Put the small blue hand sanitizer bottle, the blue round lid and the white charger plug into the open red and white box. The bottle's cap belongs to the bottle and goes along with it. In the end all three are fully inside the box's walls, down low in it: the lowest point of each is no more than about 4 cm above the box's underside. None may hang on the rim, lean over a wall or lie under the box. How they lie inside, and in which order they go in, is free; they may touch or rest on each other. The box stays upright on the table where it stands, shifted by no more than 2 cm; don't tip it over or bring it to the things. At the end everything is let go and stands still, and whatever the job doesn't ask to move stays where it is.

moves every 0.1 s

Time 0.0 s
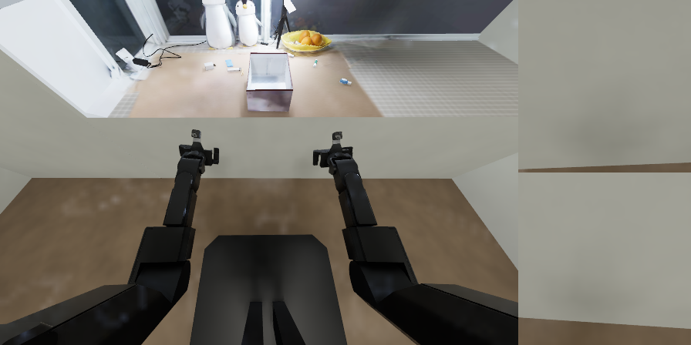C561 R574625349509554584599484500099e580601231 L438621349490550586599517501100e432601231

R499485497 L500486497
R499470493 L499473491
R498447493 L501452490
R499440491 L499444488
R502437490504500500500 L496442487503500501500
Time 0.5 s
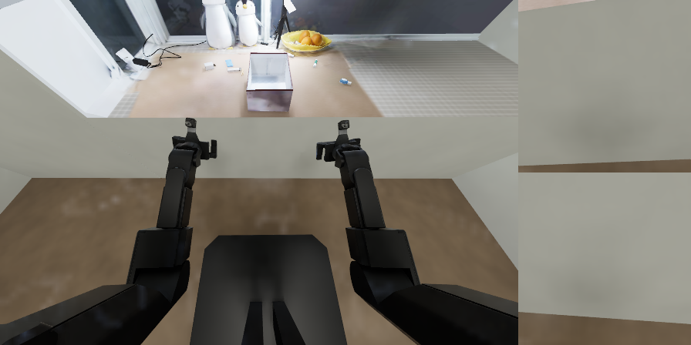C561 R572608345509557582599484500099e581601232 L440604346491552585599516500100e432601231

R503436490504501500500 L495442486503500502500
R502436491503501499500 L496440487503500502500
R500433493505500500500 L497440487503500501500
R501433494506500500500 L497438491505500502500
R502439492504501500500 L496439492505500502500
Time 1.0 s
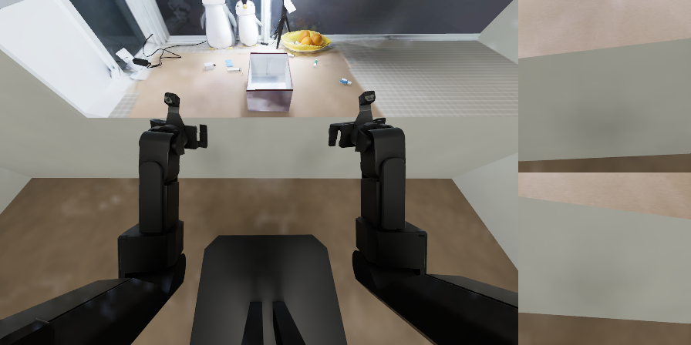C561 R571582340509557582599484500099e583600237 L440580339492554584599516500100e429600235

R501450494503500500500 L497452492504500501500
R501457495504500500500 L496460494504499502500
R503477496 L496478496
R502489499 L496488499
R503498499 L496497499
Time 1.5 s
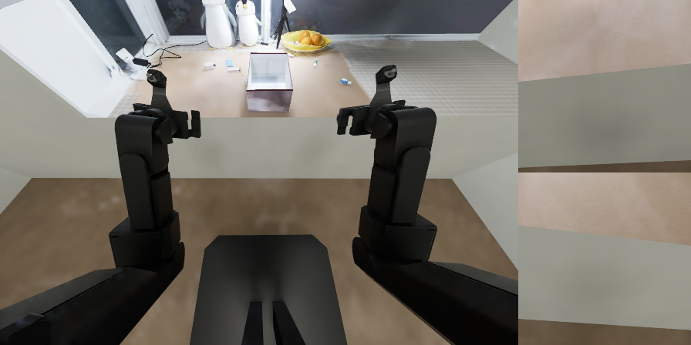C561 R571569338509555583599484500099e584598244 L441569337491551585599516500100e428598240

R503499499 L496498499
R503499499 L496498499
R503499499 L496498499
R502499499 L496498499
L497499499
hold
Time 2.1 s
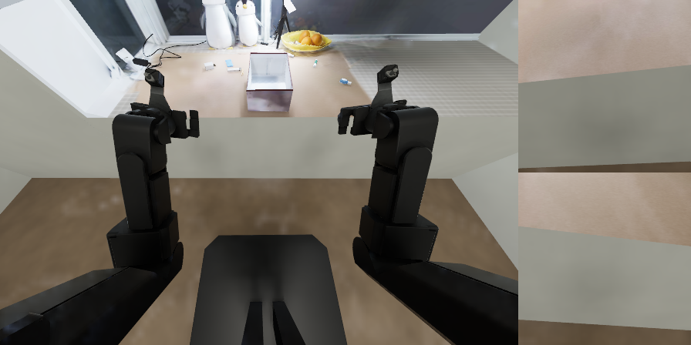C561 R571569338509555583599484499099e584598244 L440568337490551586598517501100e427598240

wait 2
B505500500
B510500501
B515500500
B519500500
B520500500
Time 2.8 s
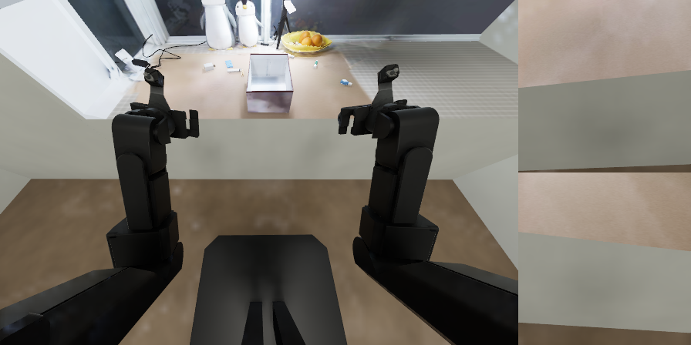C561 R571574342510554583599484499099e583604248 L439574342491551586598517500100e426604245

B520500500
B520500500
B520500500
B520500500
B520500500
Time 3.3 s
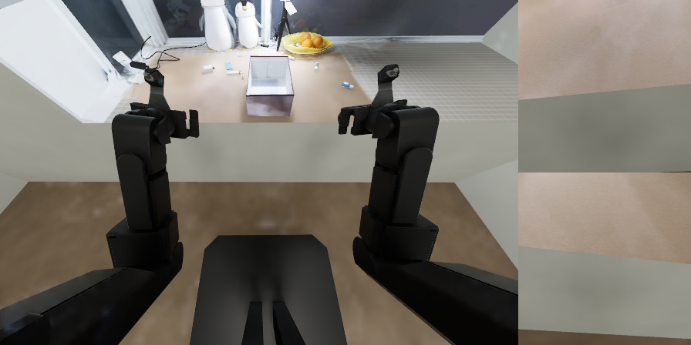C561 R573573340510554583599484498099e585602245 L441572340491551586598517500100e427602243

B520500500
B520500500
B520500500
B520500500
B520500500
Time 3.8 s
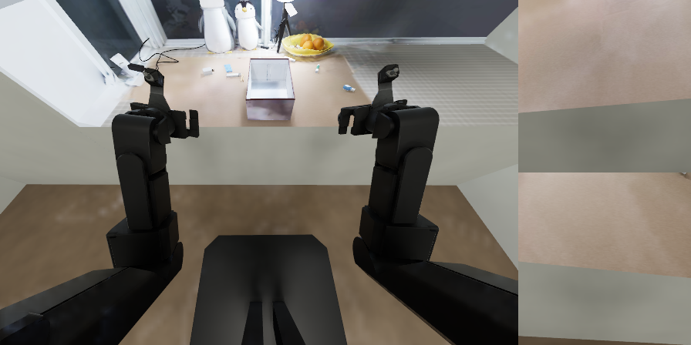C561 R567571338509554583599484499099e580601243 L435571336490551586598517501100e423601239

B520500500
B520500500
B520500500
B520500500
B520500500
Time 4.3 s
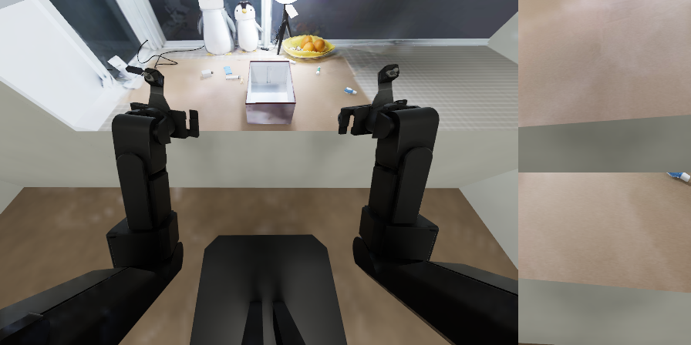C560 R571573340510554583599484499099e584603246 L439573339491551586598517500100e426603243

B520500500
B520500500
B520500500
B520500500
B520500500
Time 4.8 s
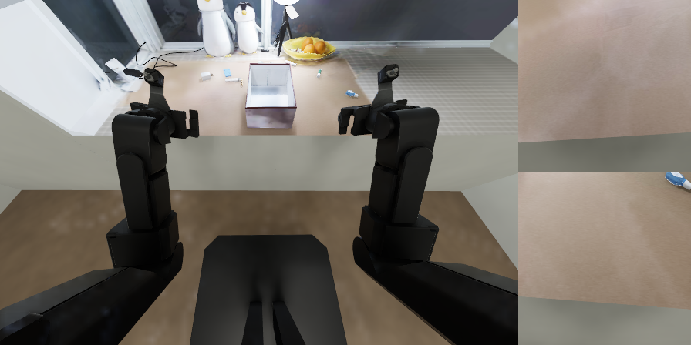C560 R572574342510554583599484499099e585604247 L440573341491551586598517500100e427603244

B520500500
B520500500
B520500500
B520500500
B520500500
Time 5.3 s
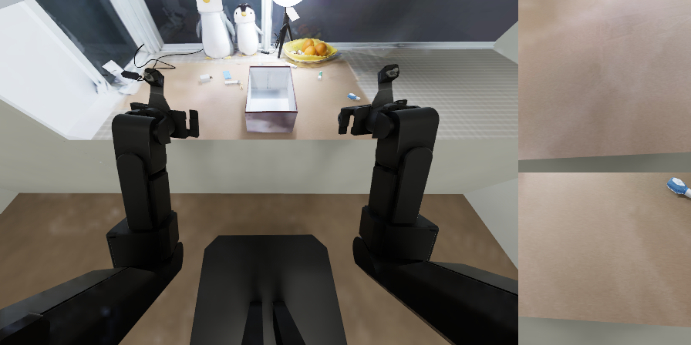C561 R572572342509554583599484499099e585602248 L440572341490551586598517501100e427602244

B520500500
B520500500
B520500500
B520500500
B520500500
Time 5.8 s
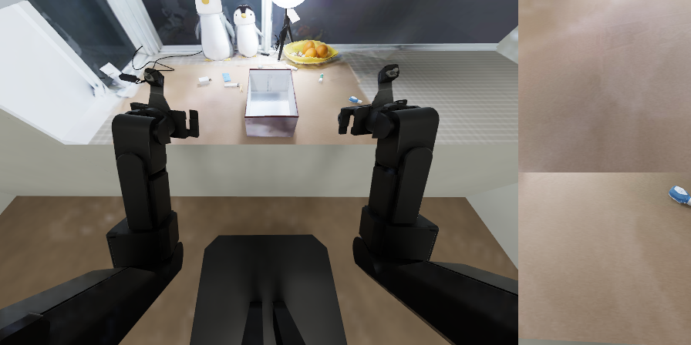C560 R573573340510554583599484499099e585602246 L441572340491551586598517500100e427602243

B520500500
B520500500
B520500500
B520500500
B520500500
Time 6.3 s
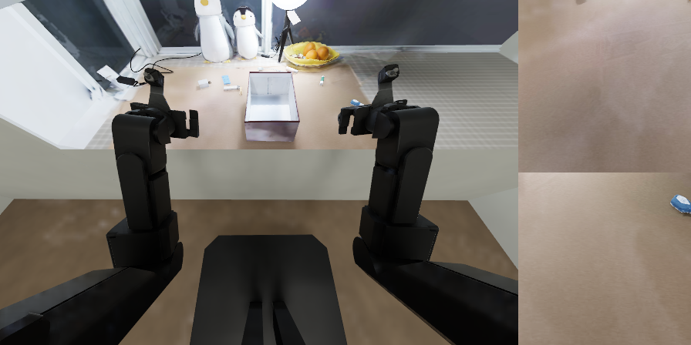C561 R573569340510554583599484499099e585599246 L441569339491551586598517501100e428599243

B520500500
B520500500
B520500500
B520500500
B520500500
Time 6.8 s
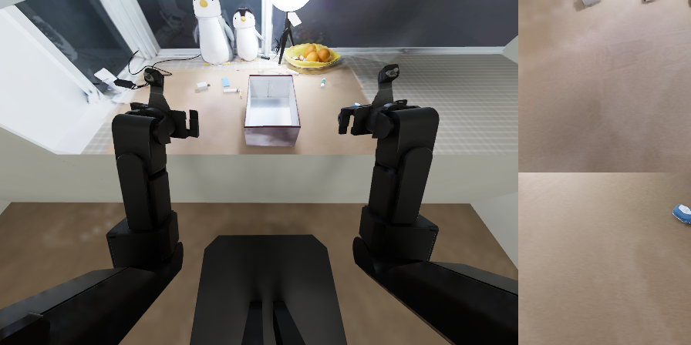C561 R574573341510554583599484498099e586603246 L442573340491551586598517500100e429603244

B520500500
B520500500
B520500500
B520500500
B520500500
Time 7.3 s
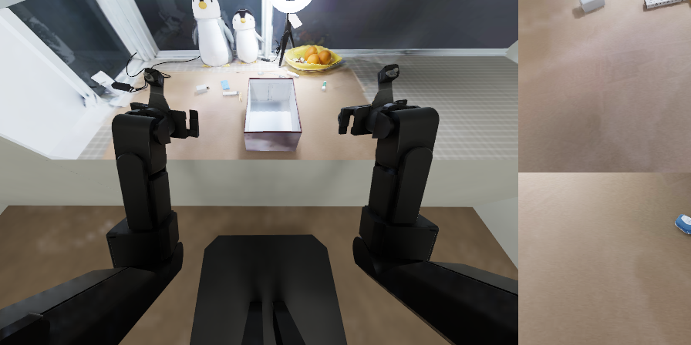C561 R573574337510554583599484499099e586604243 L441574336490551586598517501100e428604240

B520500500
B520500500
B520500500
B520500500
B520500500
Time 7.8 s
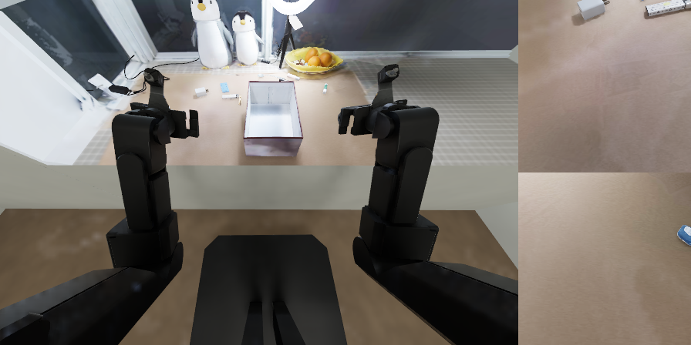C560 R573575342510554583599484499099e585605248 L440575341491551586598517500100e428605245

B520500500
B520500500
B520501500
B520501500
B520500500
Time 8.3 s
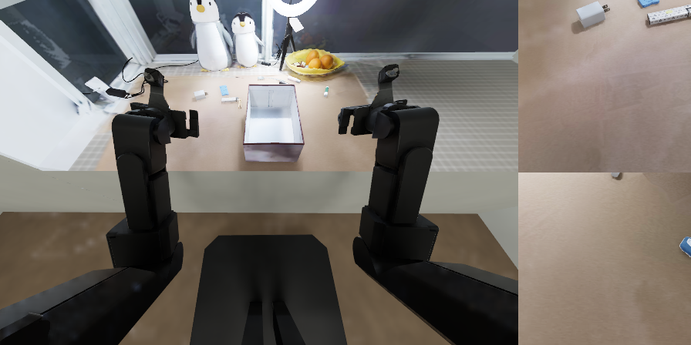C561 R573571342509554583599484499099e586601248 L441571340490551586598517501100e429601244

B520500500
B521500500
B521500500
B521500500
B520500500
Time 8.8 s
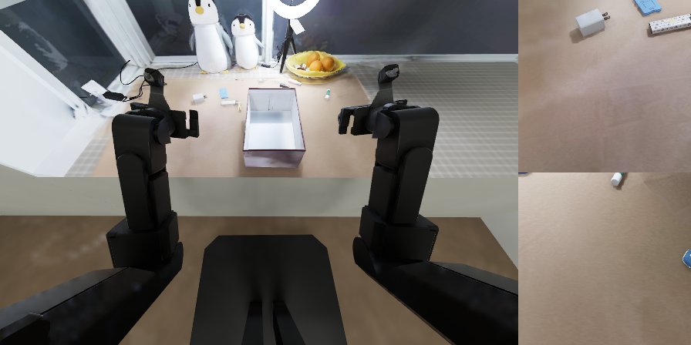C560 R576571339510554583599484499099e588600244 L444570337490551586598517501100e431600241

B520501500
B520500500
B520500500
B520501500
B520501500
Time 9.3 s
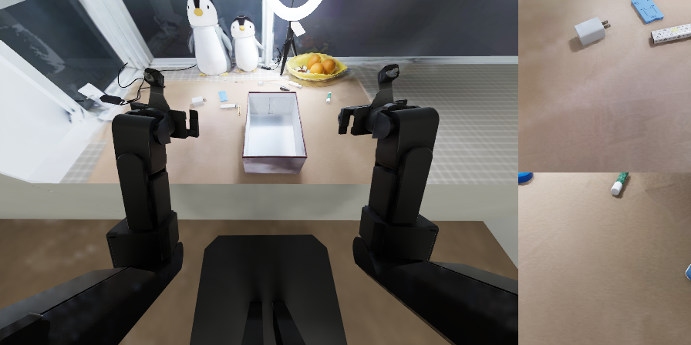C561 R570576339509554583599484500099e583606245 L438576337490551586598517501100e425606240

B520501500
B520501500
B520501500
B520501500
B520501500
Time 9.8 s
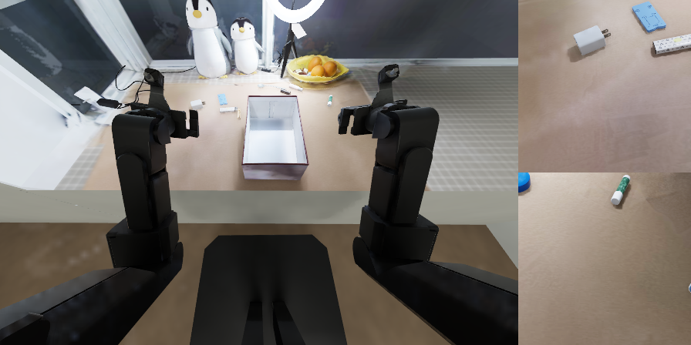C561 R567573340510554583599484499099e579602246 L434572339491551586598517500100e422602243

B520501500
B520501500
B520501500
B520501500
B520501500
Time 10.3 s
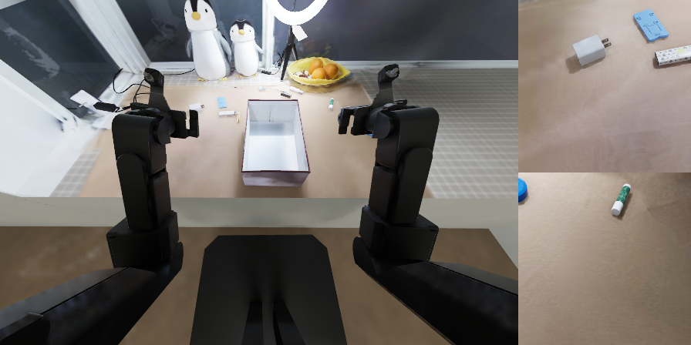C561 R576571342510554583599484498099e588601247 L444570342491551586598517500100e431600245

B520501500
B520501500
B520501500
B520501500
B520501500
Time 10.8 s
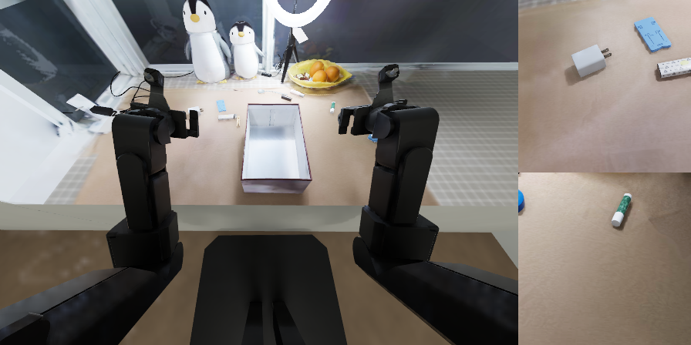C561 R574575343510554583599484498099e586604248 L442574343491551586598517500100e429604246

B520501500
B520501500
B520501500
B520501500
B515501500
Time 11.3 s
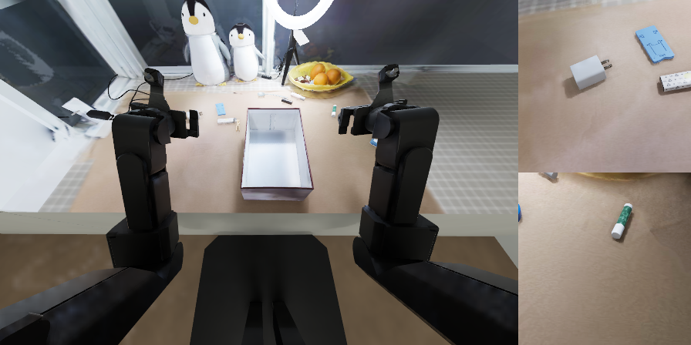C561 R571573336509554583599484500099e584602241 L438572333490551586598517501100e426602237

B510501500
B506501500
hold
hold
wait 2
R515506499495493499494
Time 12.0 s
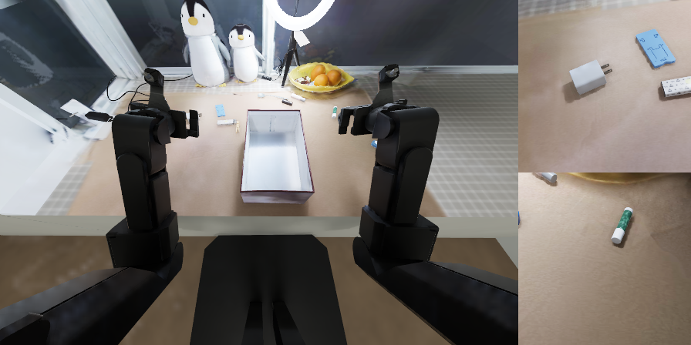C560 R572572342505555583599486503098e588600248 L441571341490551586598517501100e428601245

R529513497490486498494
R555517497487487494489
R555521497485485495492
R556525497484485495488e574449483
R556526496483485496493e572440485
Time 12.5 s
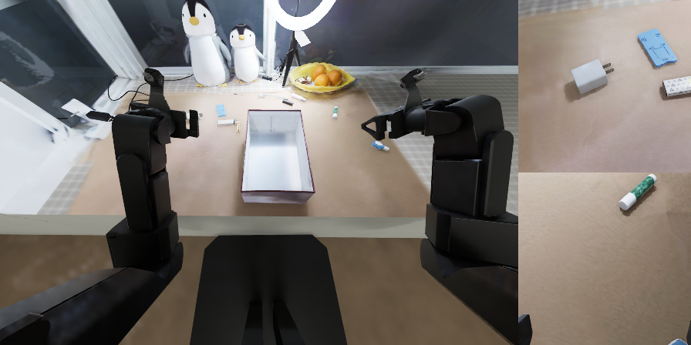C560 R591578341482571568591486539080e617584243 L441571341491551586598517501100e428601245

R559529495481484493489
R553529497482484496492
R550528499483484498488e534444512
R553524499483485497493e530442519
R554521497484489495492
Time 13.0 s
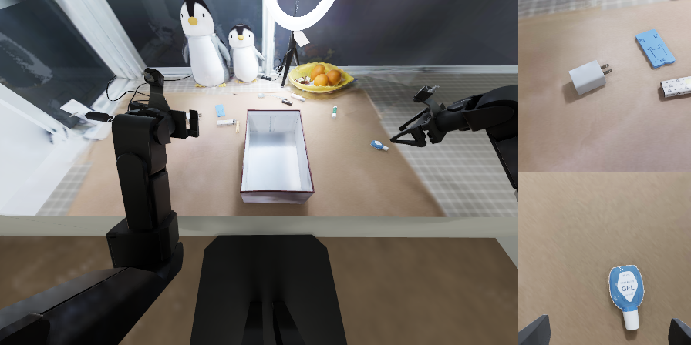C560 R612588338470587540571493570062e638557244 L441571341491551586598517501100e428601245

R540518500488493499500
R517516500493497501500
R507509502497501501500e502491506
R498504501e502494502
R502502499
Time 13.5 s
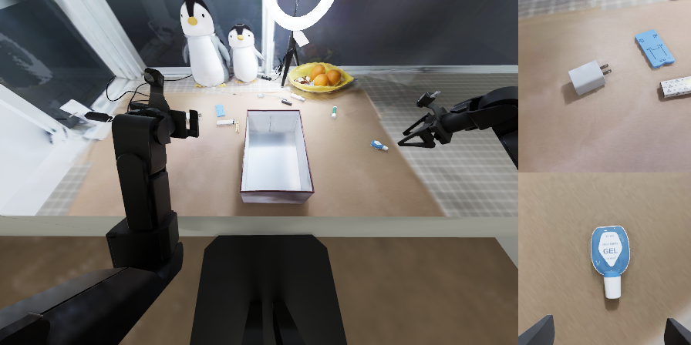C560 R621593337468590528565500576058e639550250 L441571341491551586598517501100e428601245

hold
hold
hold
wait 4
R490510508499496498500
R480520517498492497500
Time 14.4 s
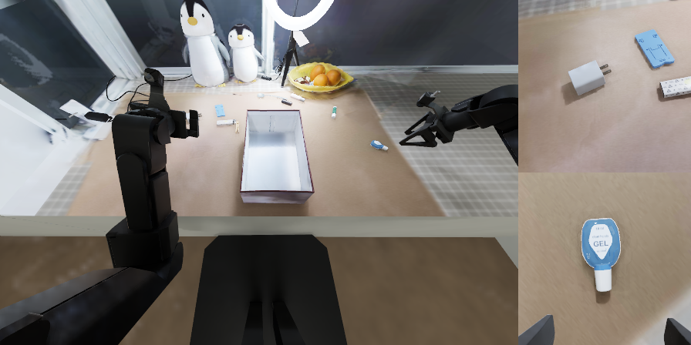C560 R622594339471592527564497577058e639550252 L441571341491551586598517501100e428601245

R471532520498492501500
R470541516497493502500e483516527
R483534508497497501500e489510516
R493525503
R495511503
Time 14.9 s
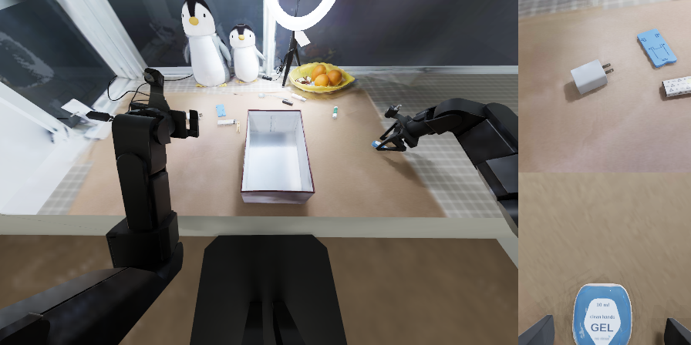C560 R614608344470593522558499581058e633555261 L441571341491551586598517501100e428601245

R493505502
R493503501
R494503501
R494502501
R494503501
R495503500
R497502500
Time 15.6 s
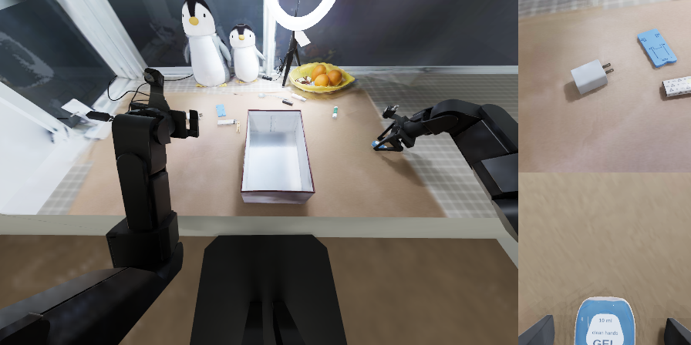C560 R613608345469593522558500582058e632556262 L441571341491551586598517501100e428601245

hold
hold
R499501500500500500460
R499501500500500500460
R499500500500500500460
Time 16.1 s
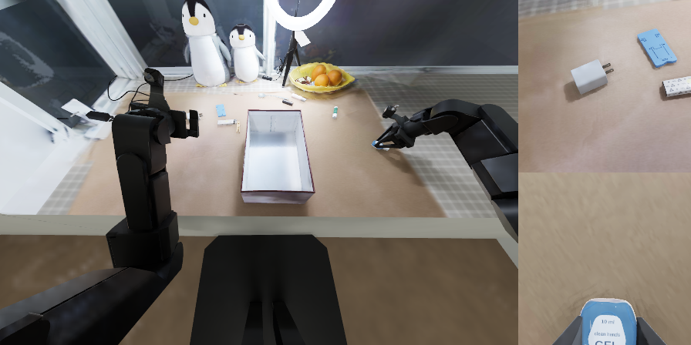C560 R613608345469592522558500582025e632556262 L441571341491551586598517501100e428601245

R500500500500500500475
R500501500500499500477
R499501500500500500477
R500502499500500500477
R497485499
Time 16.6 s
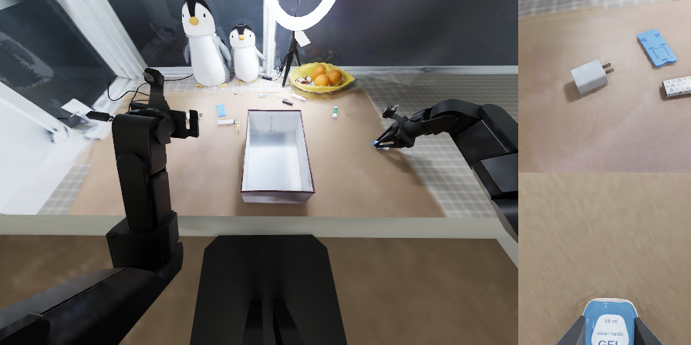C560 R613608345469592522557500582024e632556262 L441571341491551586598517501100e428601245

R495468500
R480457500502497498490
R471450500502496497490
R453456499503490498490e507475508
R444465500503487498490e503476516
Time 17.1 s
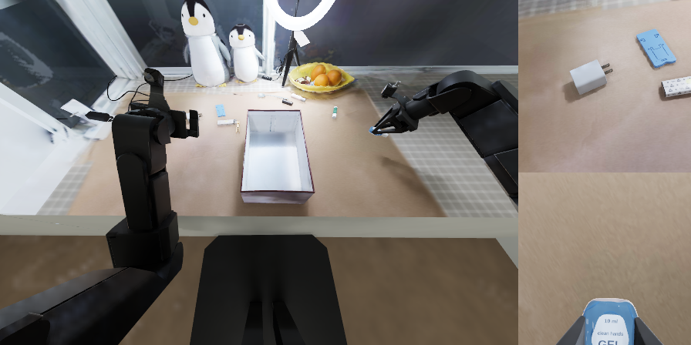C560 R599591345466592521555502583024e634551263 L441571341491551586598517501100e428601245

R444474495501486496490
R440478497501488498490
R433481498501488500490
R430481498501487501490e485489531
R434479498502488501490e485483533
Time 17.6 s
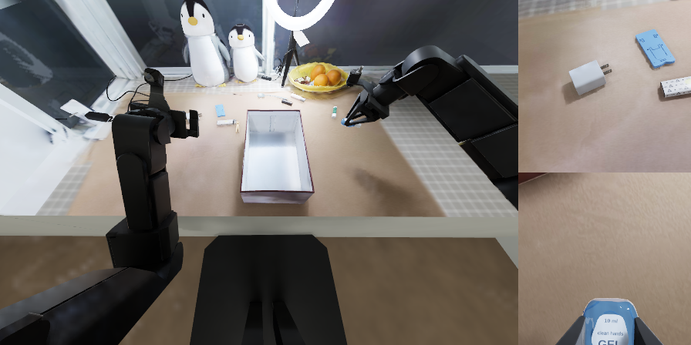C560 R567580344465593514538501593024e628547276 L441571341490551586598517501100e428601245

R441479497502488498490
R436482497501487499490
R431485496500486500490e469488540
R432486497500488501490e469483538
R440487498501491498490
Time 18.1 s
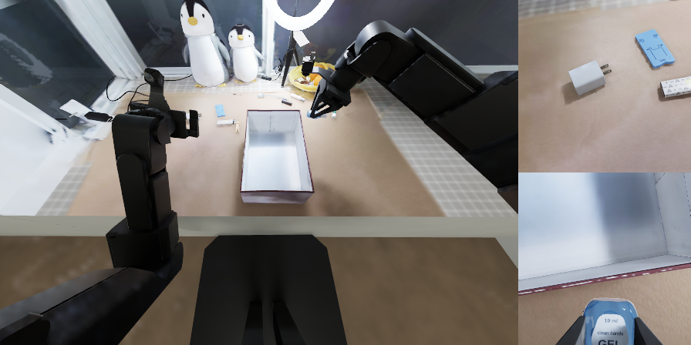C560 R537572344464593508521500598024e615541293 L441571341491551586598517501100e428601245

R441498497501491499490
R442508496500489500490
R458528499499491499490e471493521
R471541503500493499490e478493515
R491554503500495496490
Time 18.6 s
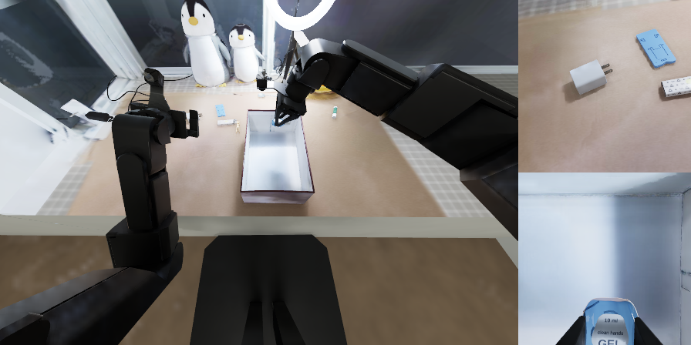C560 R513581343463593504505497600024e599541304 L441571341490551586598517501100e428601245

R493559502498496498490
R495560497496498498490
R499553498497501498490
R502535500e496510498
R503526500e498506499
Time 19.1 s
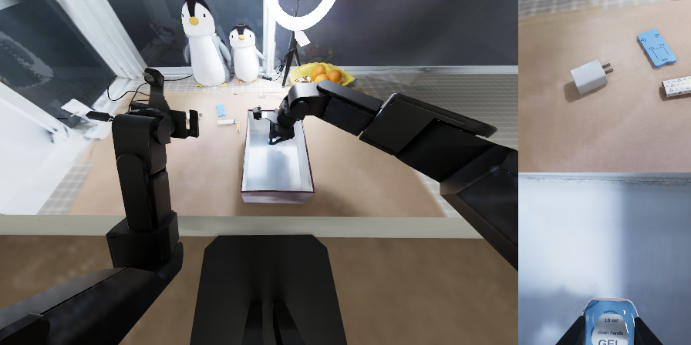C560 R511603343464593502502499600024e594549304 L441571341491551586598517501100e428601245

R503515500
R501507499
R500504498
R500503498
R500503498
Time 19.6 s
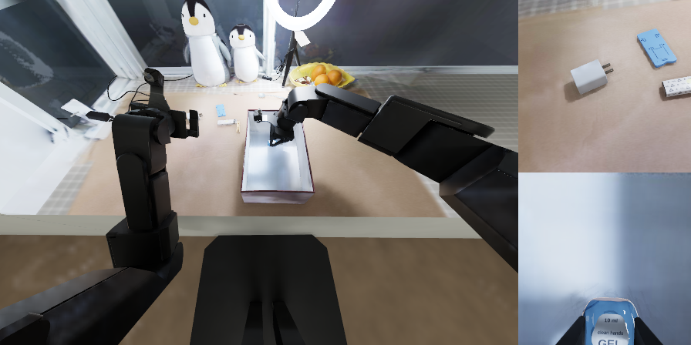C560 R511605343465594502502499600024e594550304 L441571341491551586598517501100e428601245

R500502499
hold
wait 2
R500501500500500501521
R500501500500500501521
R502501500500500500518
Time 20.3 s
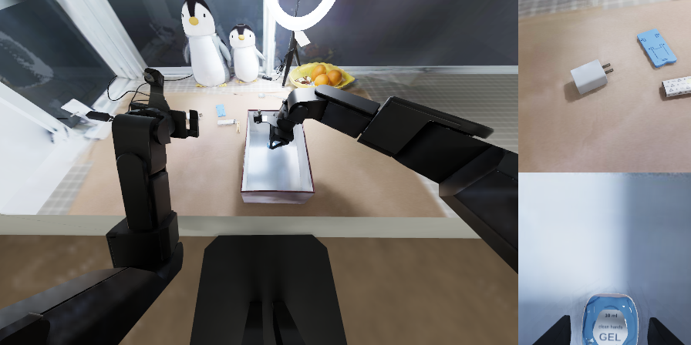C560 R511606343464593501502500600040e594550304 L441571341491551586598517501100e428601245

hold
hold
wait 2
R501484501
R501468501
R502448504501500501500
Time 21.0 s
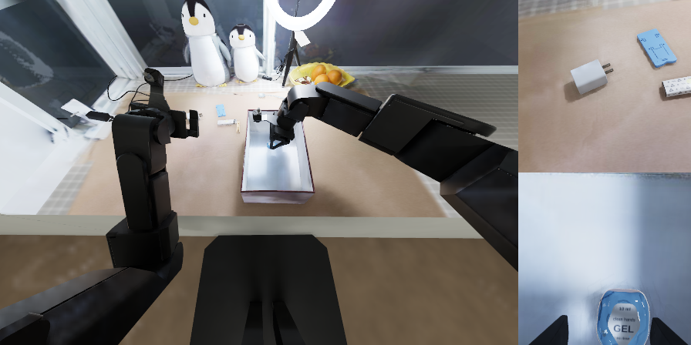C560 R511601341466594498501503600043e594547304 L441571341491551586598517501100e428601245

R506433512503502501500
R512439521503512499505
R516452524501521498505e512461504
R520467526499522498508e511463503
R528476531500521494506
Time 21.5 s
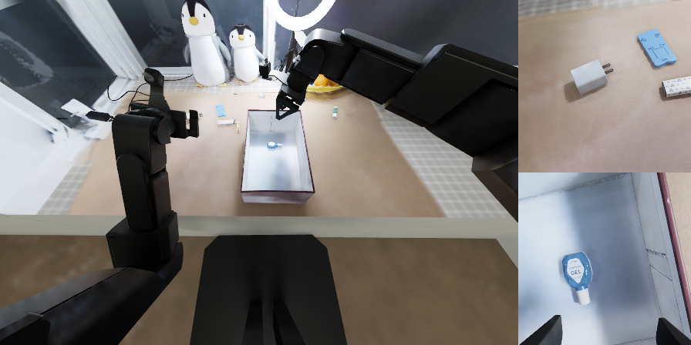C560 R517577353469595508531502595050e598532307 L441571341491551586598517501100e428601245

R527486532498523496507
R527493534497524497505
R529503537498525497507e497481504
R529511540498525497505e493482506
R528516534498524495507
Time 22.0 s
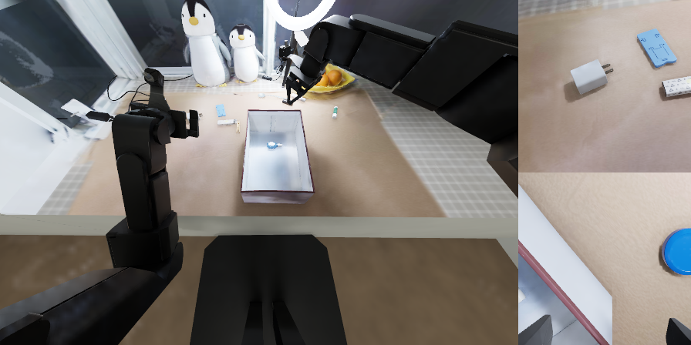C560 R532577371481597516569502573061e597525308 L441571341491551586598517501100e428601245

R520519527497525497505
R511524520497522496507
R510529519497522496505
R510528516497519497506e479503508
R511525514497516498500e481501507
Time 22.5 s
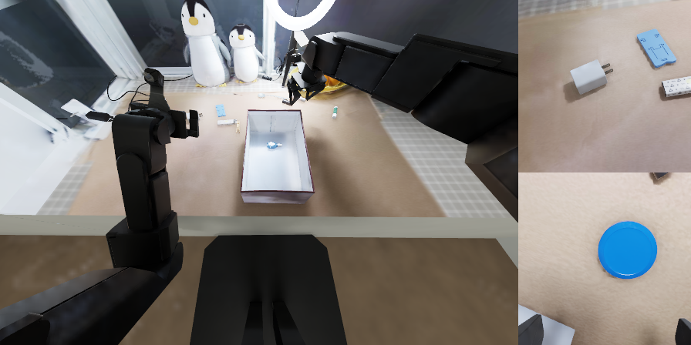C560 R539589381492598517592500540070e590528311 L441571341491551586598517501100e428601245

R508513509499509498500
R501503505500503499500
R497498501
R496498501
R496498500
R497498500
R497499500
R497500500
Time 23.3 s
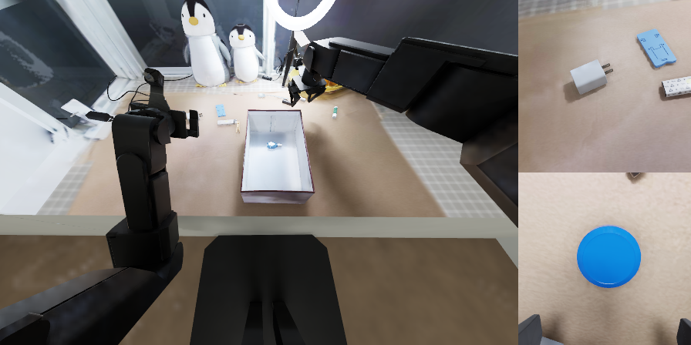C560 R540592383494598517594499535071e587528312 L441571341491551586598517501100e428601245

R498500500
hold
hold
hold
R500513506
R498526512
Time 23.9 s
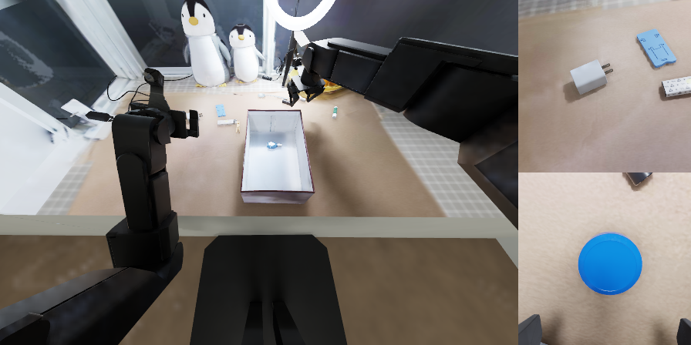C560 R540593385494598518593499536071e586529313 L441571341491551586598517501100e428601245

R498536511
R499543506
R503536502
R506526502
R505513501
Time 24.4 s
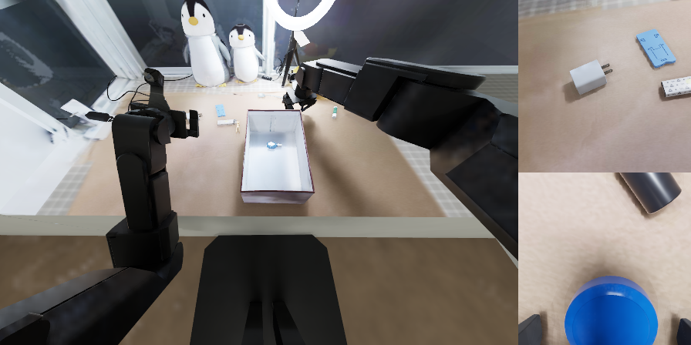C560 R539606388494598517594500535071e577534314 L441571341491551586598517501100e428601245

R502507499
R500504499
R500504499
R500504499
R500504499
R499503498
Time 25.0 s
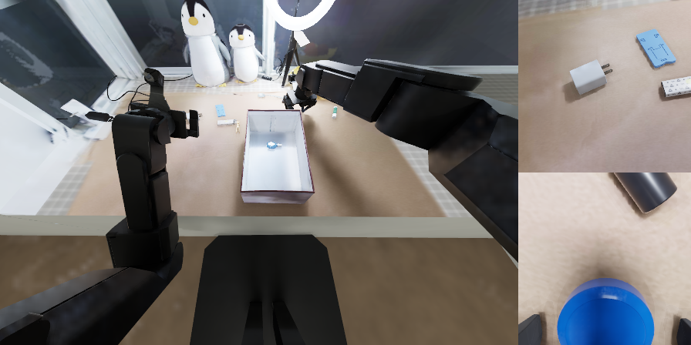C560 R539607388494598517594500535071e577535314 L441571341491551586598517501100e428601245

R500502499
hold
hold
hold
R500501500500500500460
R500501500500500501460
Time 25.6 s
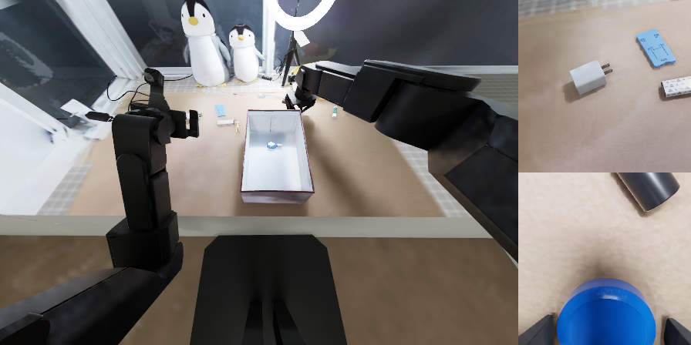C560 R539608388494598517594499535053e576535314 L441571341491551586598517501100e428601245

R500500500500500501460
R500501499500500500460
R501501499500500500460
R500501500500500500460
R500484499
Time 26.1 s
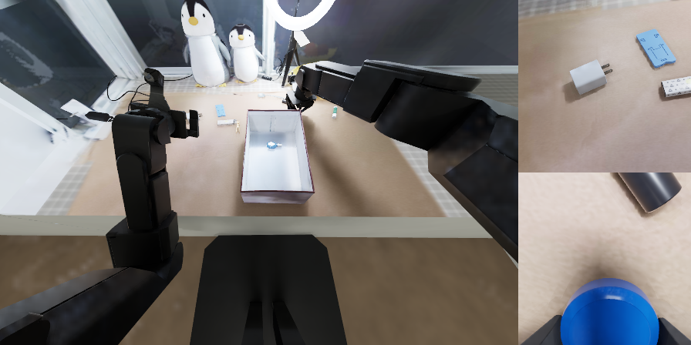C560 R539608387495599516594499535048e577534314 L441571341491551586598517501100e428601245

R501468499
R498448498
R500431501
R493428493503498502490
R487434484503496502490
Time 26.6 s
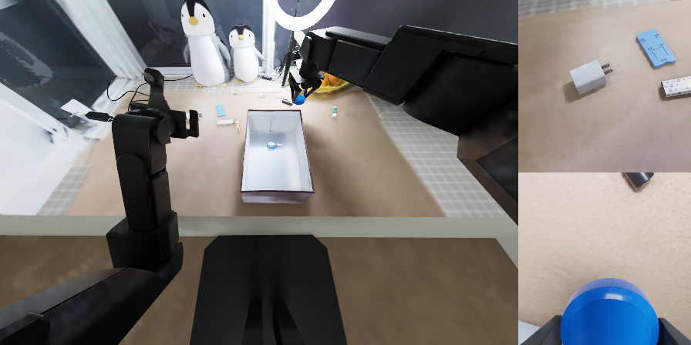C560 R538585383496599515594499534049e585524313 L441571341491551586598517501100e428601245

R480445470503494502490
R476452462503494502490
R472465453502493502490e516475494
R470475449502493501490e511476495
R474492446503492498490
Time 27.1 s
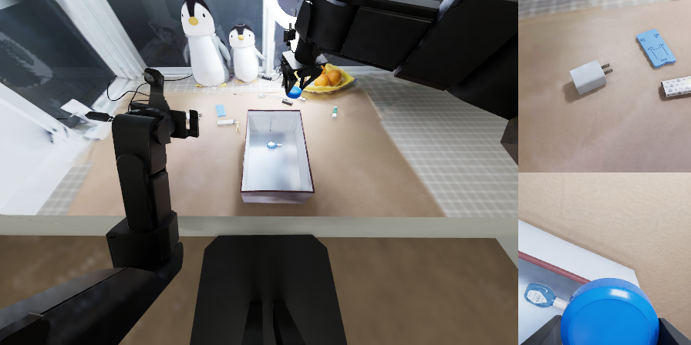C560 R526567363492598517592501539049e592515311 L441571341491551586598517501100e428601245

R472507444502493500490
R473519443501493500490
R474526443500493500490e491505504
R475533449500493500490e486508505
R476538453501491498490
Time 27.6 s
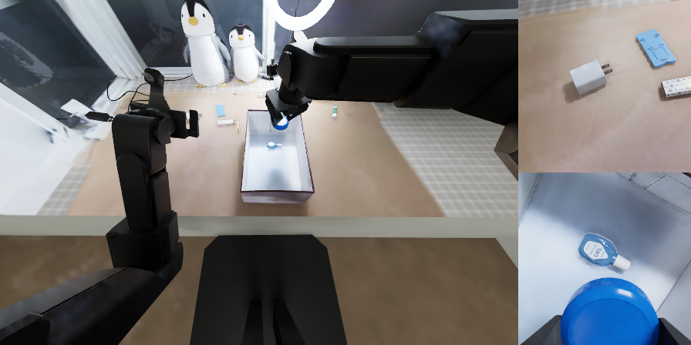C560 R515579340490598520589500545049e590519312 L441571341491551586598517501100e428601245

R479546465500494500490
R486557470498496499490
R495551484
R497542492
R499529501
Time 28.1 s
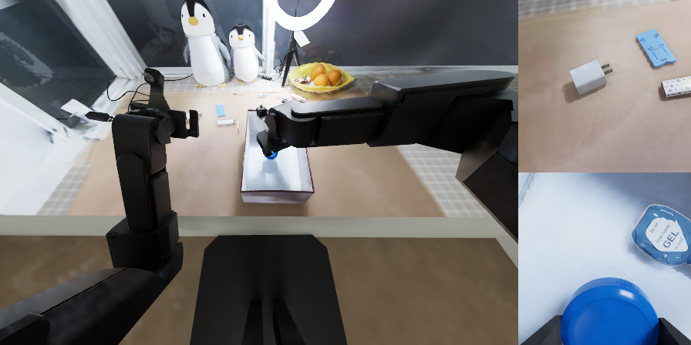C560 R510601330489598519587500549049e585535312 L441571341491551586598517501100e428601245

R500523502
R500511503
R500504502
R499500503
R499499503
R499499503
R499499502
R499500502
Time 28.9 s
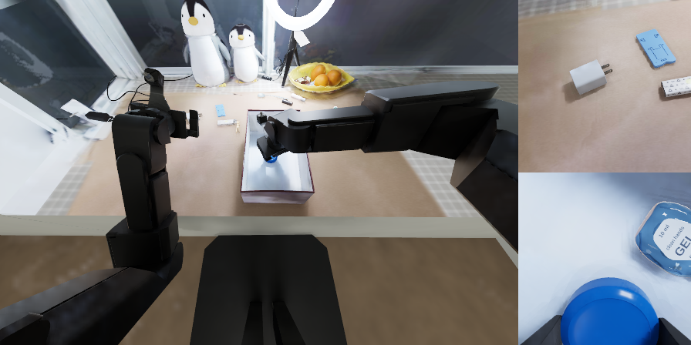C560 R510606330490598518588500548049e584538311 L441571341491551586598517501100e428601245

hold
hold
hold
hold
R500500500500500500515 L495506511495508502500
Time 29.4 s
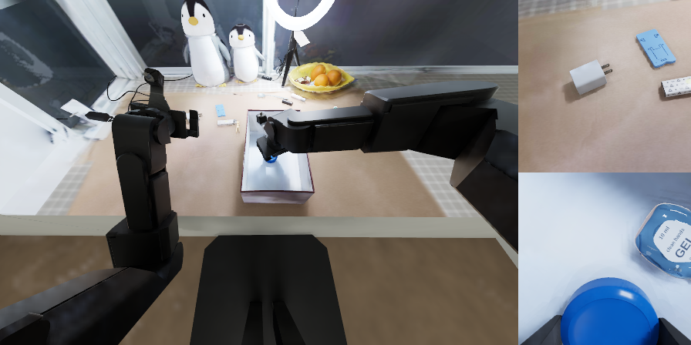C560 R510606330490598518588500548049e584537311 L442572341494552585599517496100e426600246

R500500500500500500515 L490511522491515505500
R500483500500500500514 L474512531489514510490
R501466500 L477513533488516508490
R504444502 L477517533487517508489e454460527
R509435501 L478519533487517509494e456456529
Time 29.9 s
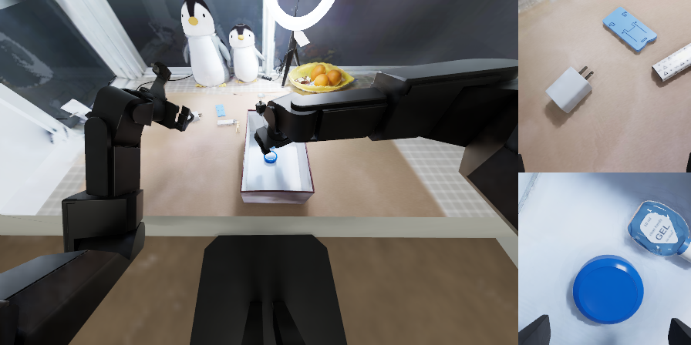C560 R511593329491598517587499549062e586530312 L435577354513567573588526460084e407586256

R524443503504500503500 L475519533486516510491
R537455505505502504500 L479519533486517508495
R553470502503502503500 L479519534486516508492
R561477502504502503500 L478520532485516507494
R567480504505503503500 L477518533486516507491e497449546
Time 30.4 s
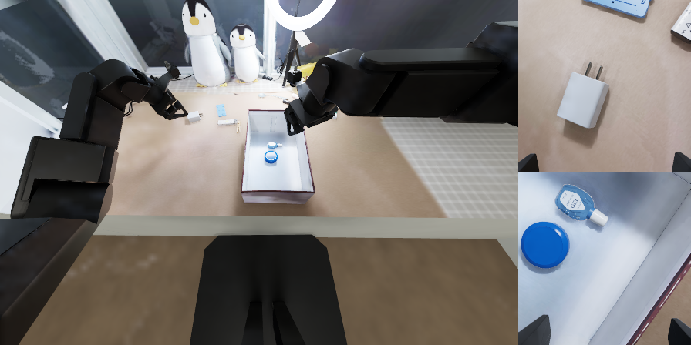C560 R532576332488596525588499548062e608517302 L429584369525583550562526426070e397564274

R566481504507503504500 L476518532486515507494e505445550
R566484503507504504500 L475517528486512507493
R566485502506504503500 L481517525487510505500
R562487503505504503500 L497513515491505501500
R557488503504504503500 L507506505495500499500
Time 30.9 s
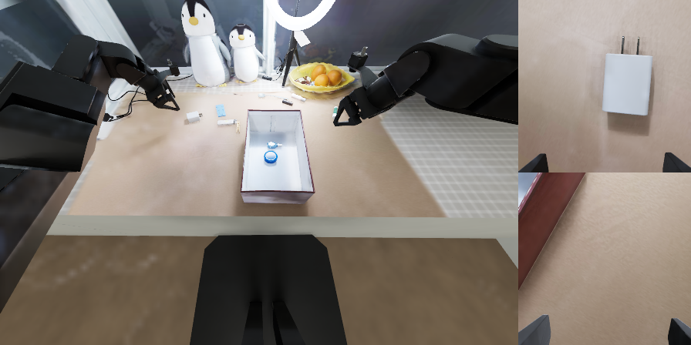C560 R562569334483592535589499546062e633514278 L420588380524592532543519412061e401541293

R548490504503504502500 L505504500
R540492504503504502500e518503466 L505505500
R521495503502503502500e510505482 L505505500
R509499501 L505505499
R504500499 L505504500
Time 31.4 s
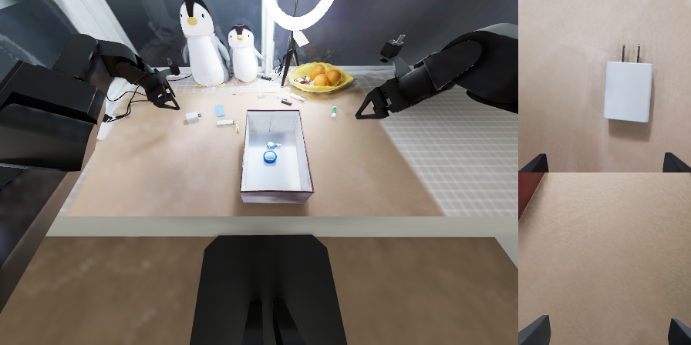C560 R573566336481590539590500544062e639513267 L420588380524592532543519412061e402541293

R503500499 L505504500
R503501498 L504503500
R503501498 L502502499
R503501498 L500502499
R503500499
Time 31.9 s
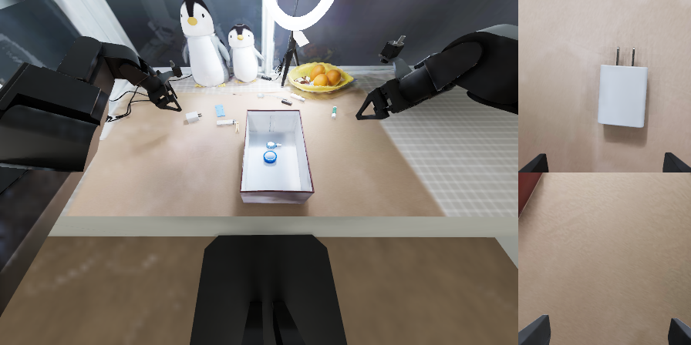C560 R573566336482590539590500543062e640514266 L421590380524592531543518412061e402542294

hold
hold
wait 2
L507513504
L515526507500499500500
L519538504
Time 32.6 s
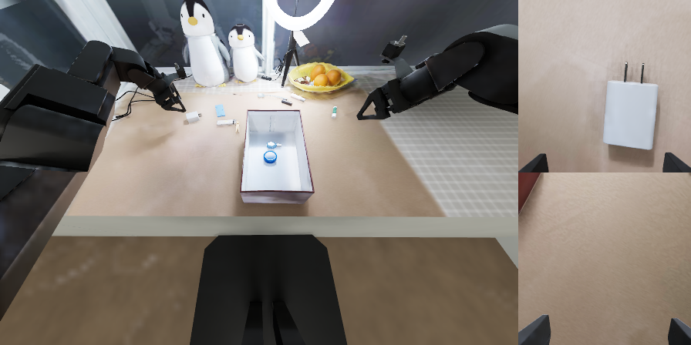C560 R574566336482590539590500543062e640513266 L424594383524591533544520413061e404542295

L517544502
L508537498497500500500
L501527497497499501500
L497514498
L499507497
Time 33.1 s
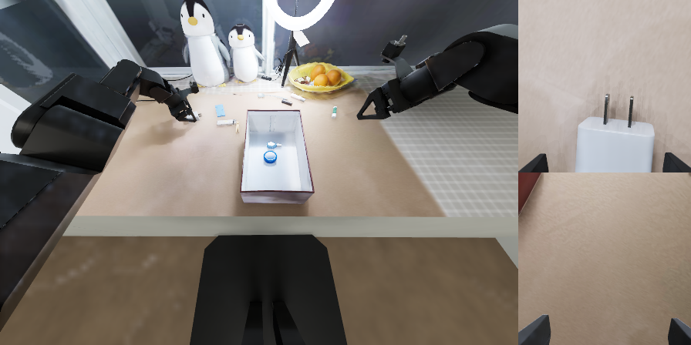C560 R574566336482590539590500543062e640513266 L428606384524592532544519412061e409544298

L500503499
L500503499
L500503499
L500503499
L500503499
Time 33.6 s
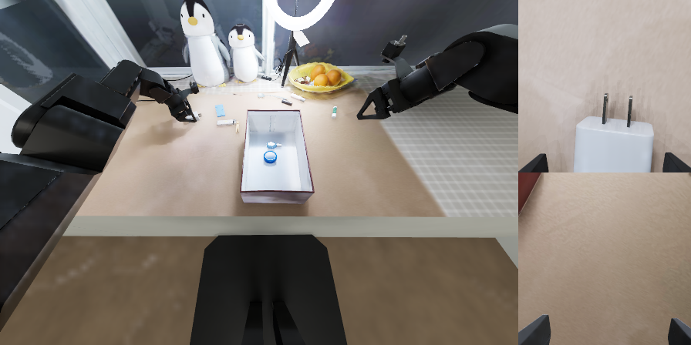C560 R574566336482590539590500543062e640513266 L428606384524592531544518412061e409544298

L500502499
hold
hold
L500501499500500500460
L500501500500500500460
L500500500500500499460
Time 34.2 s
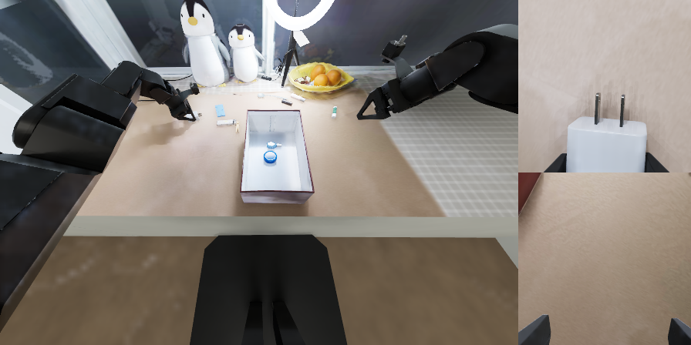C560 R574566336482590539590500543062e640513266 L428607383524592531544518412039e409544298

L500500500500500500463
L499499501500500500463
L500499500500500500463
L501483498
L505466496
L519453489503503498490
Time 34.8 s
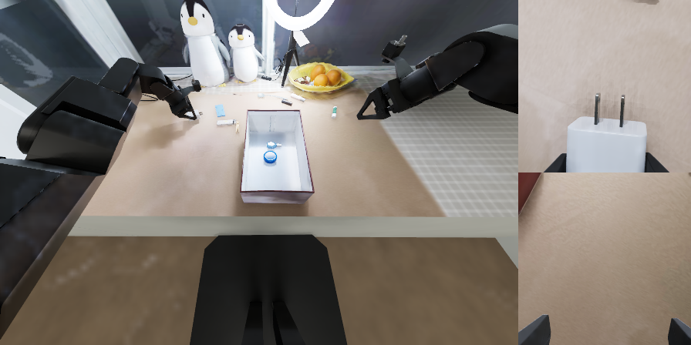C560 R574566336482590539590500543062e640513266 L430604381523593527544515412039e409546297

L523446481503504498490
L532454471503508498490
L538463467502509500490
L542469463503509500490e484503485
L543472461503510500490e477488488
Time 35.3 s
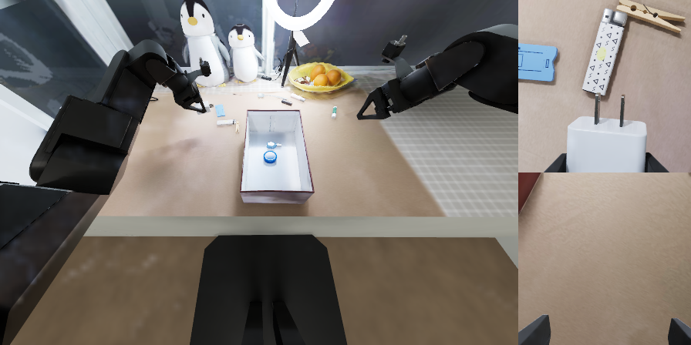C560 R574566336482590539590500543062e640513266 L452583365532592522536510407039e405556289

L538475457501511504490
L542475457501510502490
L547474457502511501490
L545472457502511501490e492471507
L544470459502511501490e497470511
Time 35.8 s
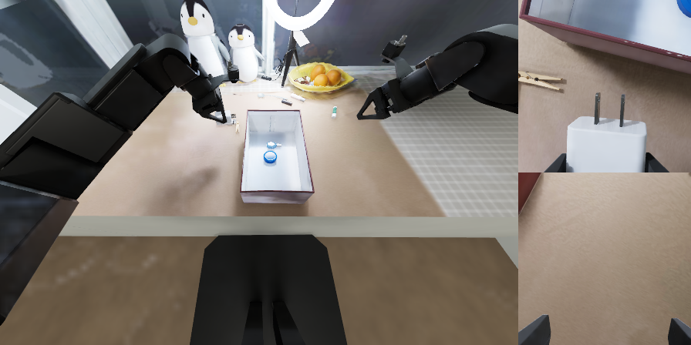C560 R574566336482590539590500543062e640513266 L475575343534593512523505403039e401548290

L543473458502512501490
L546480456501510500490
L551484455500509499490e516486518
L555493453501512498490e522490521
L552504455501512498490
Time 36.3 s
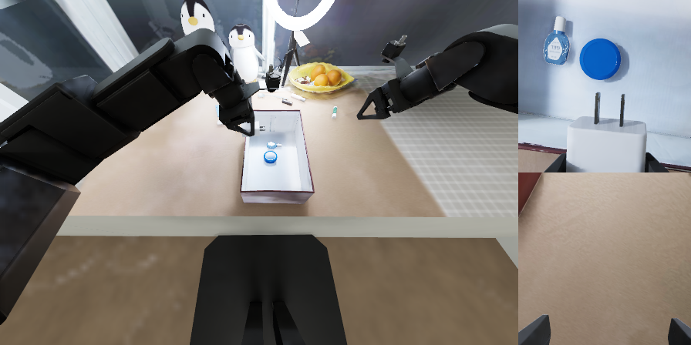C560 R574566336482590539590500543062e640513266 L497571324535594506511502401039e407543296

L544525459499511499490
L539537463499511498490e524513510
L525556470497508499490e515514504
L513560480498506502490
L507555488497502501490
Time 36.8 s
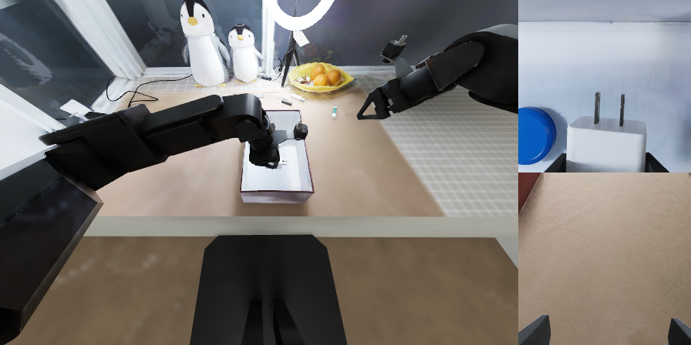C560 R574566336482590539590500543062e640513266 L512592311537593501498502400039e416550300

L505550495
L500536499e503507498
L499526500e502501501
L498512502
L499503503
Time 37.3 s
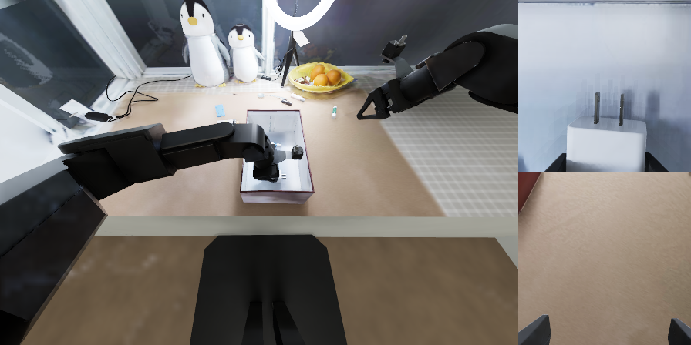C560 R574566336482590539590500543062e640513266 L513606309537593499498500400039e418555298

L499500505
L499500505
L499499505
L499500505
L499500504
L499501504
L499501504500499501514
L499501503500499501513
L499501502500499500512
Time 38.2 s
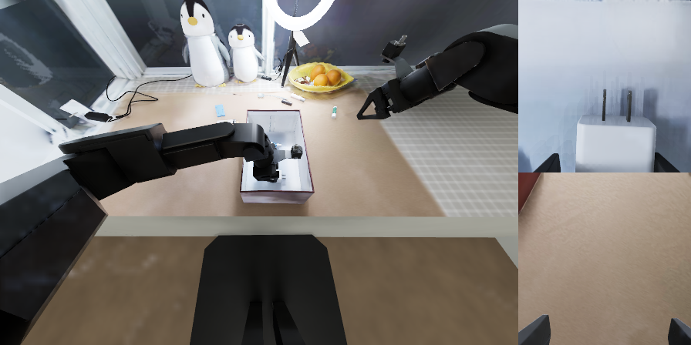C560 R574566336482590539590500543062e640513266 L513606310537593499499499400049e418555298

hold
hold
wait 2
L499486499
L499471498
L498453492
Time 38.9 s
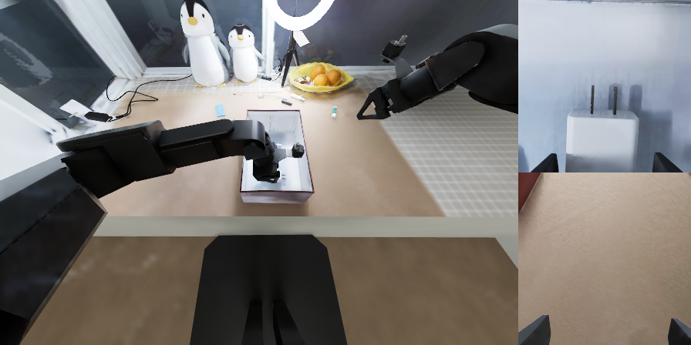C560 R574566336482590539590500543062e640513266 L512601308535594497499497400050e417552299

L495441491503501498500
L489441485503502498500e484460507
L487443481502502498500e482454506
L484450482503502500500
L486460478502503499500
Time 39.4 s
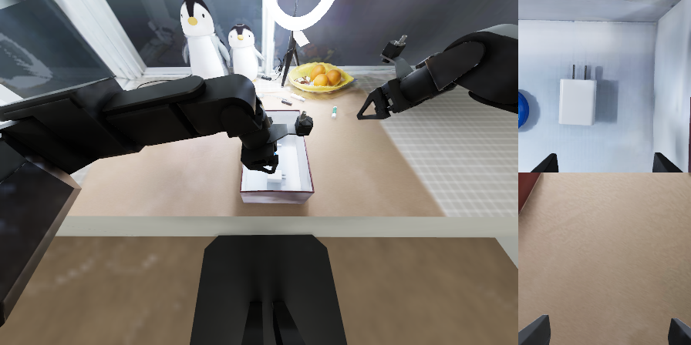C560 R574566336482590539590500543062e640513266 L508575301536593498499498400050e412536302

L490469482e488467500
L491473488e490462501
L491484496503501502500
L495497495
L497502496
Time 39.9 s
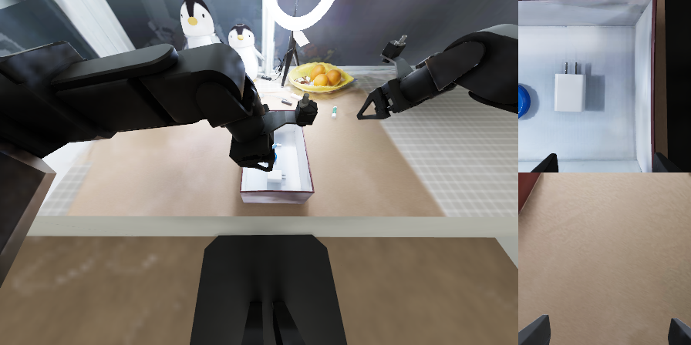C560 R574566336482590539590500543062e640513266 L506566297538593500497501400050e409526302

L497502497
L497501497
L497501497
L497501498
L498501500
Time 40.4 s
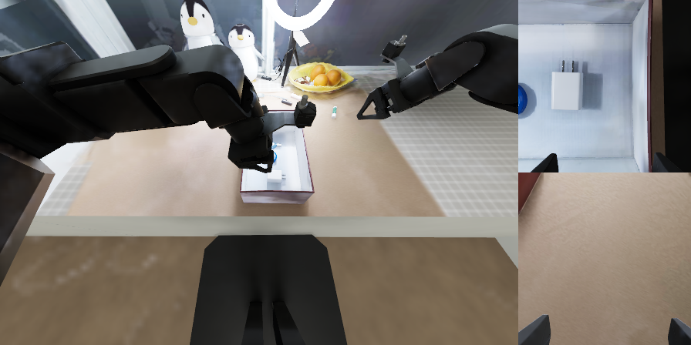C560 R574566336482590539590500543062e640513266 L505566297538593500497501400050e408526302

hold
hold
hold
hold
hold
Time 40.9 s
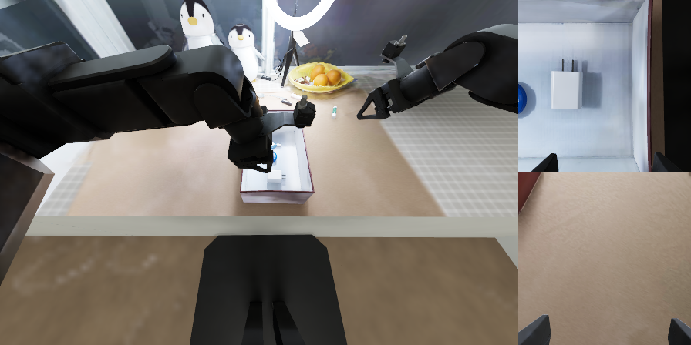C560 R574566336482590539590500543062e640513266 L505566297537593499497500400050e408526302

hold
hold
hold
hold
hold
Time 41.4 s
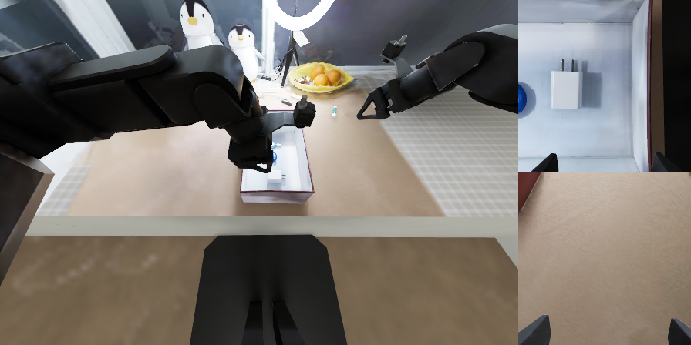C560 R574566336482590539590500543062e640513266 L505566297537593499497500400050e408526302

hold
hold
hold
hold
hold
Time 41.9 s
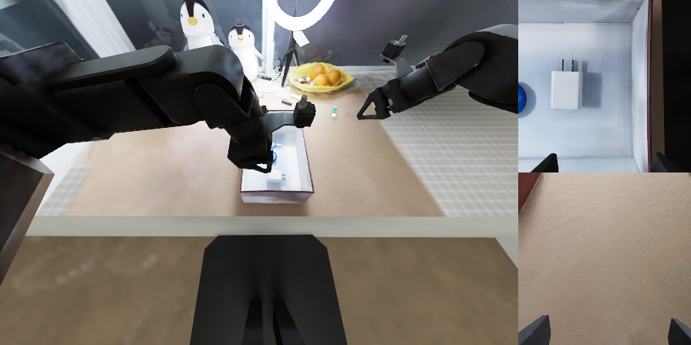C560 R574566336482590539590500543062e640513266 L505566297537593499497500400050e408526302

done
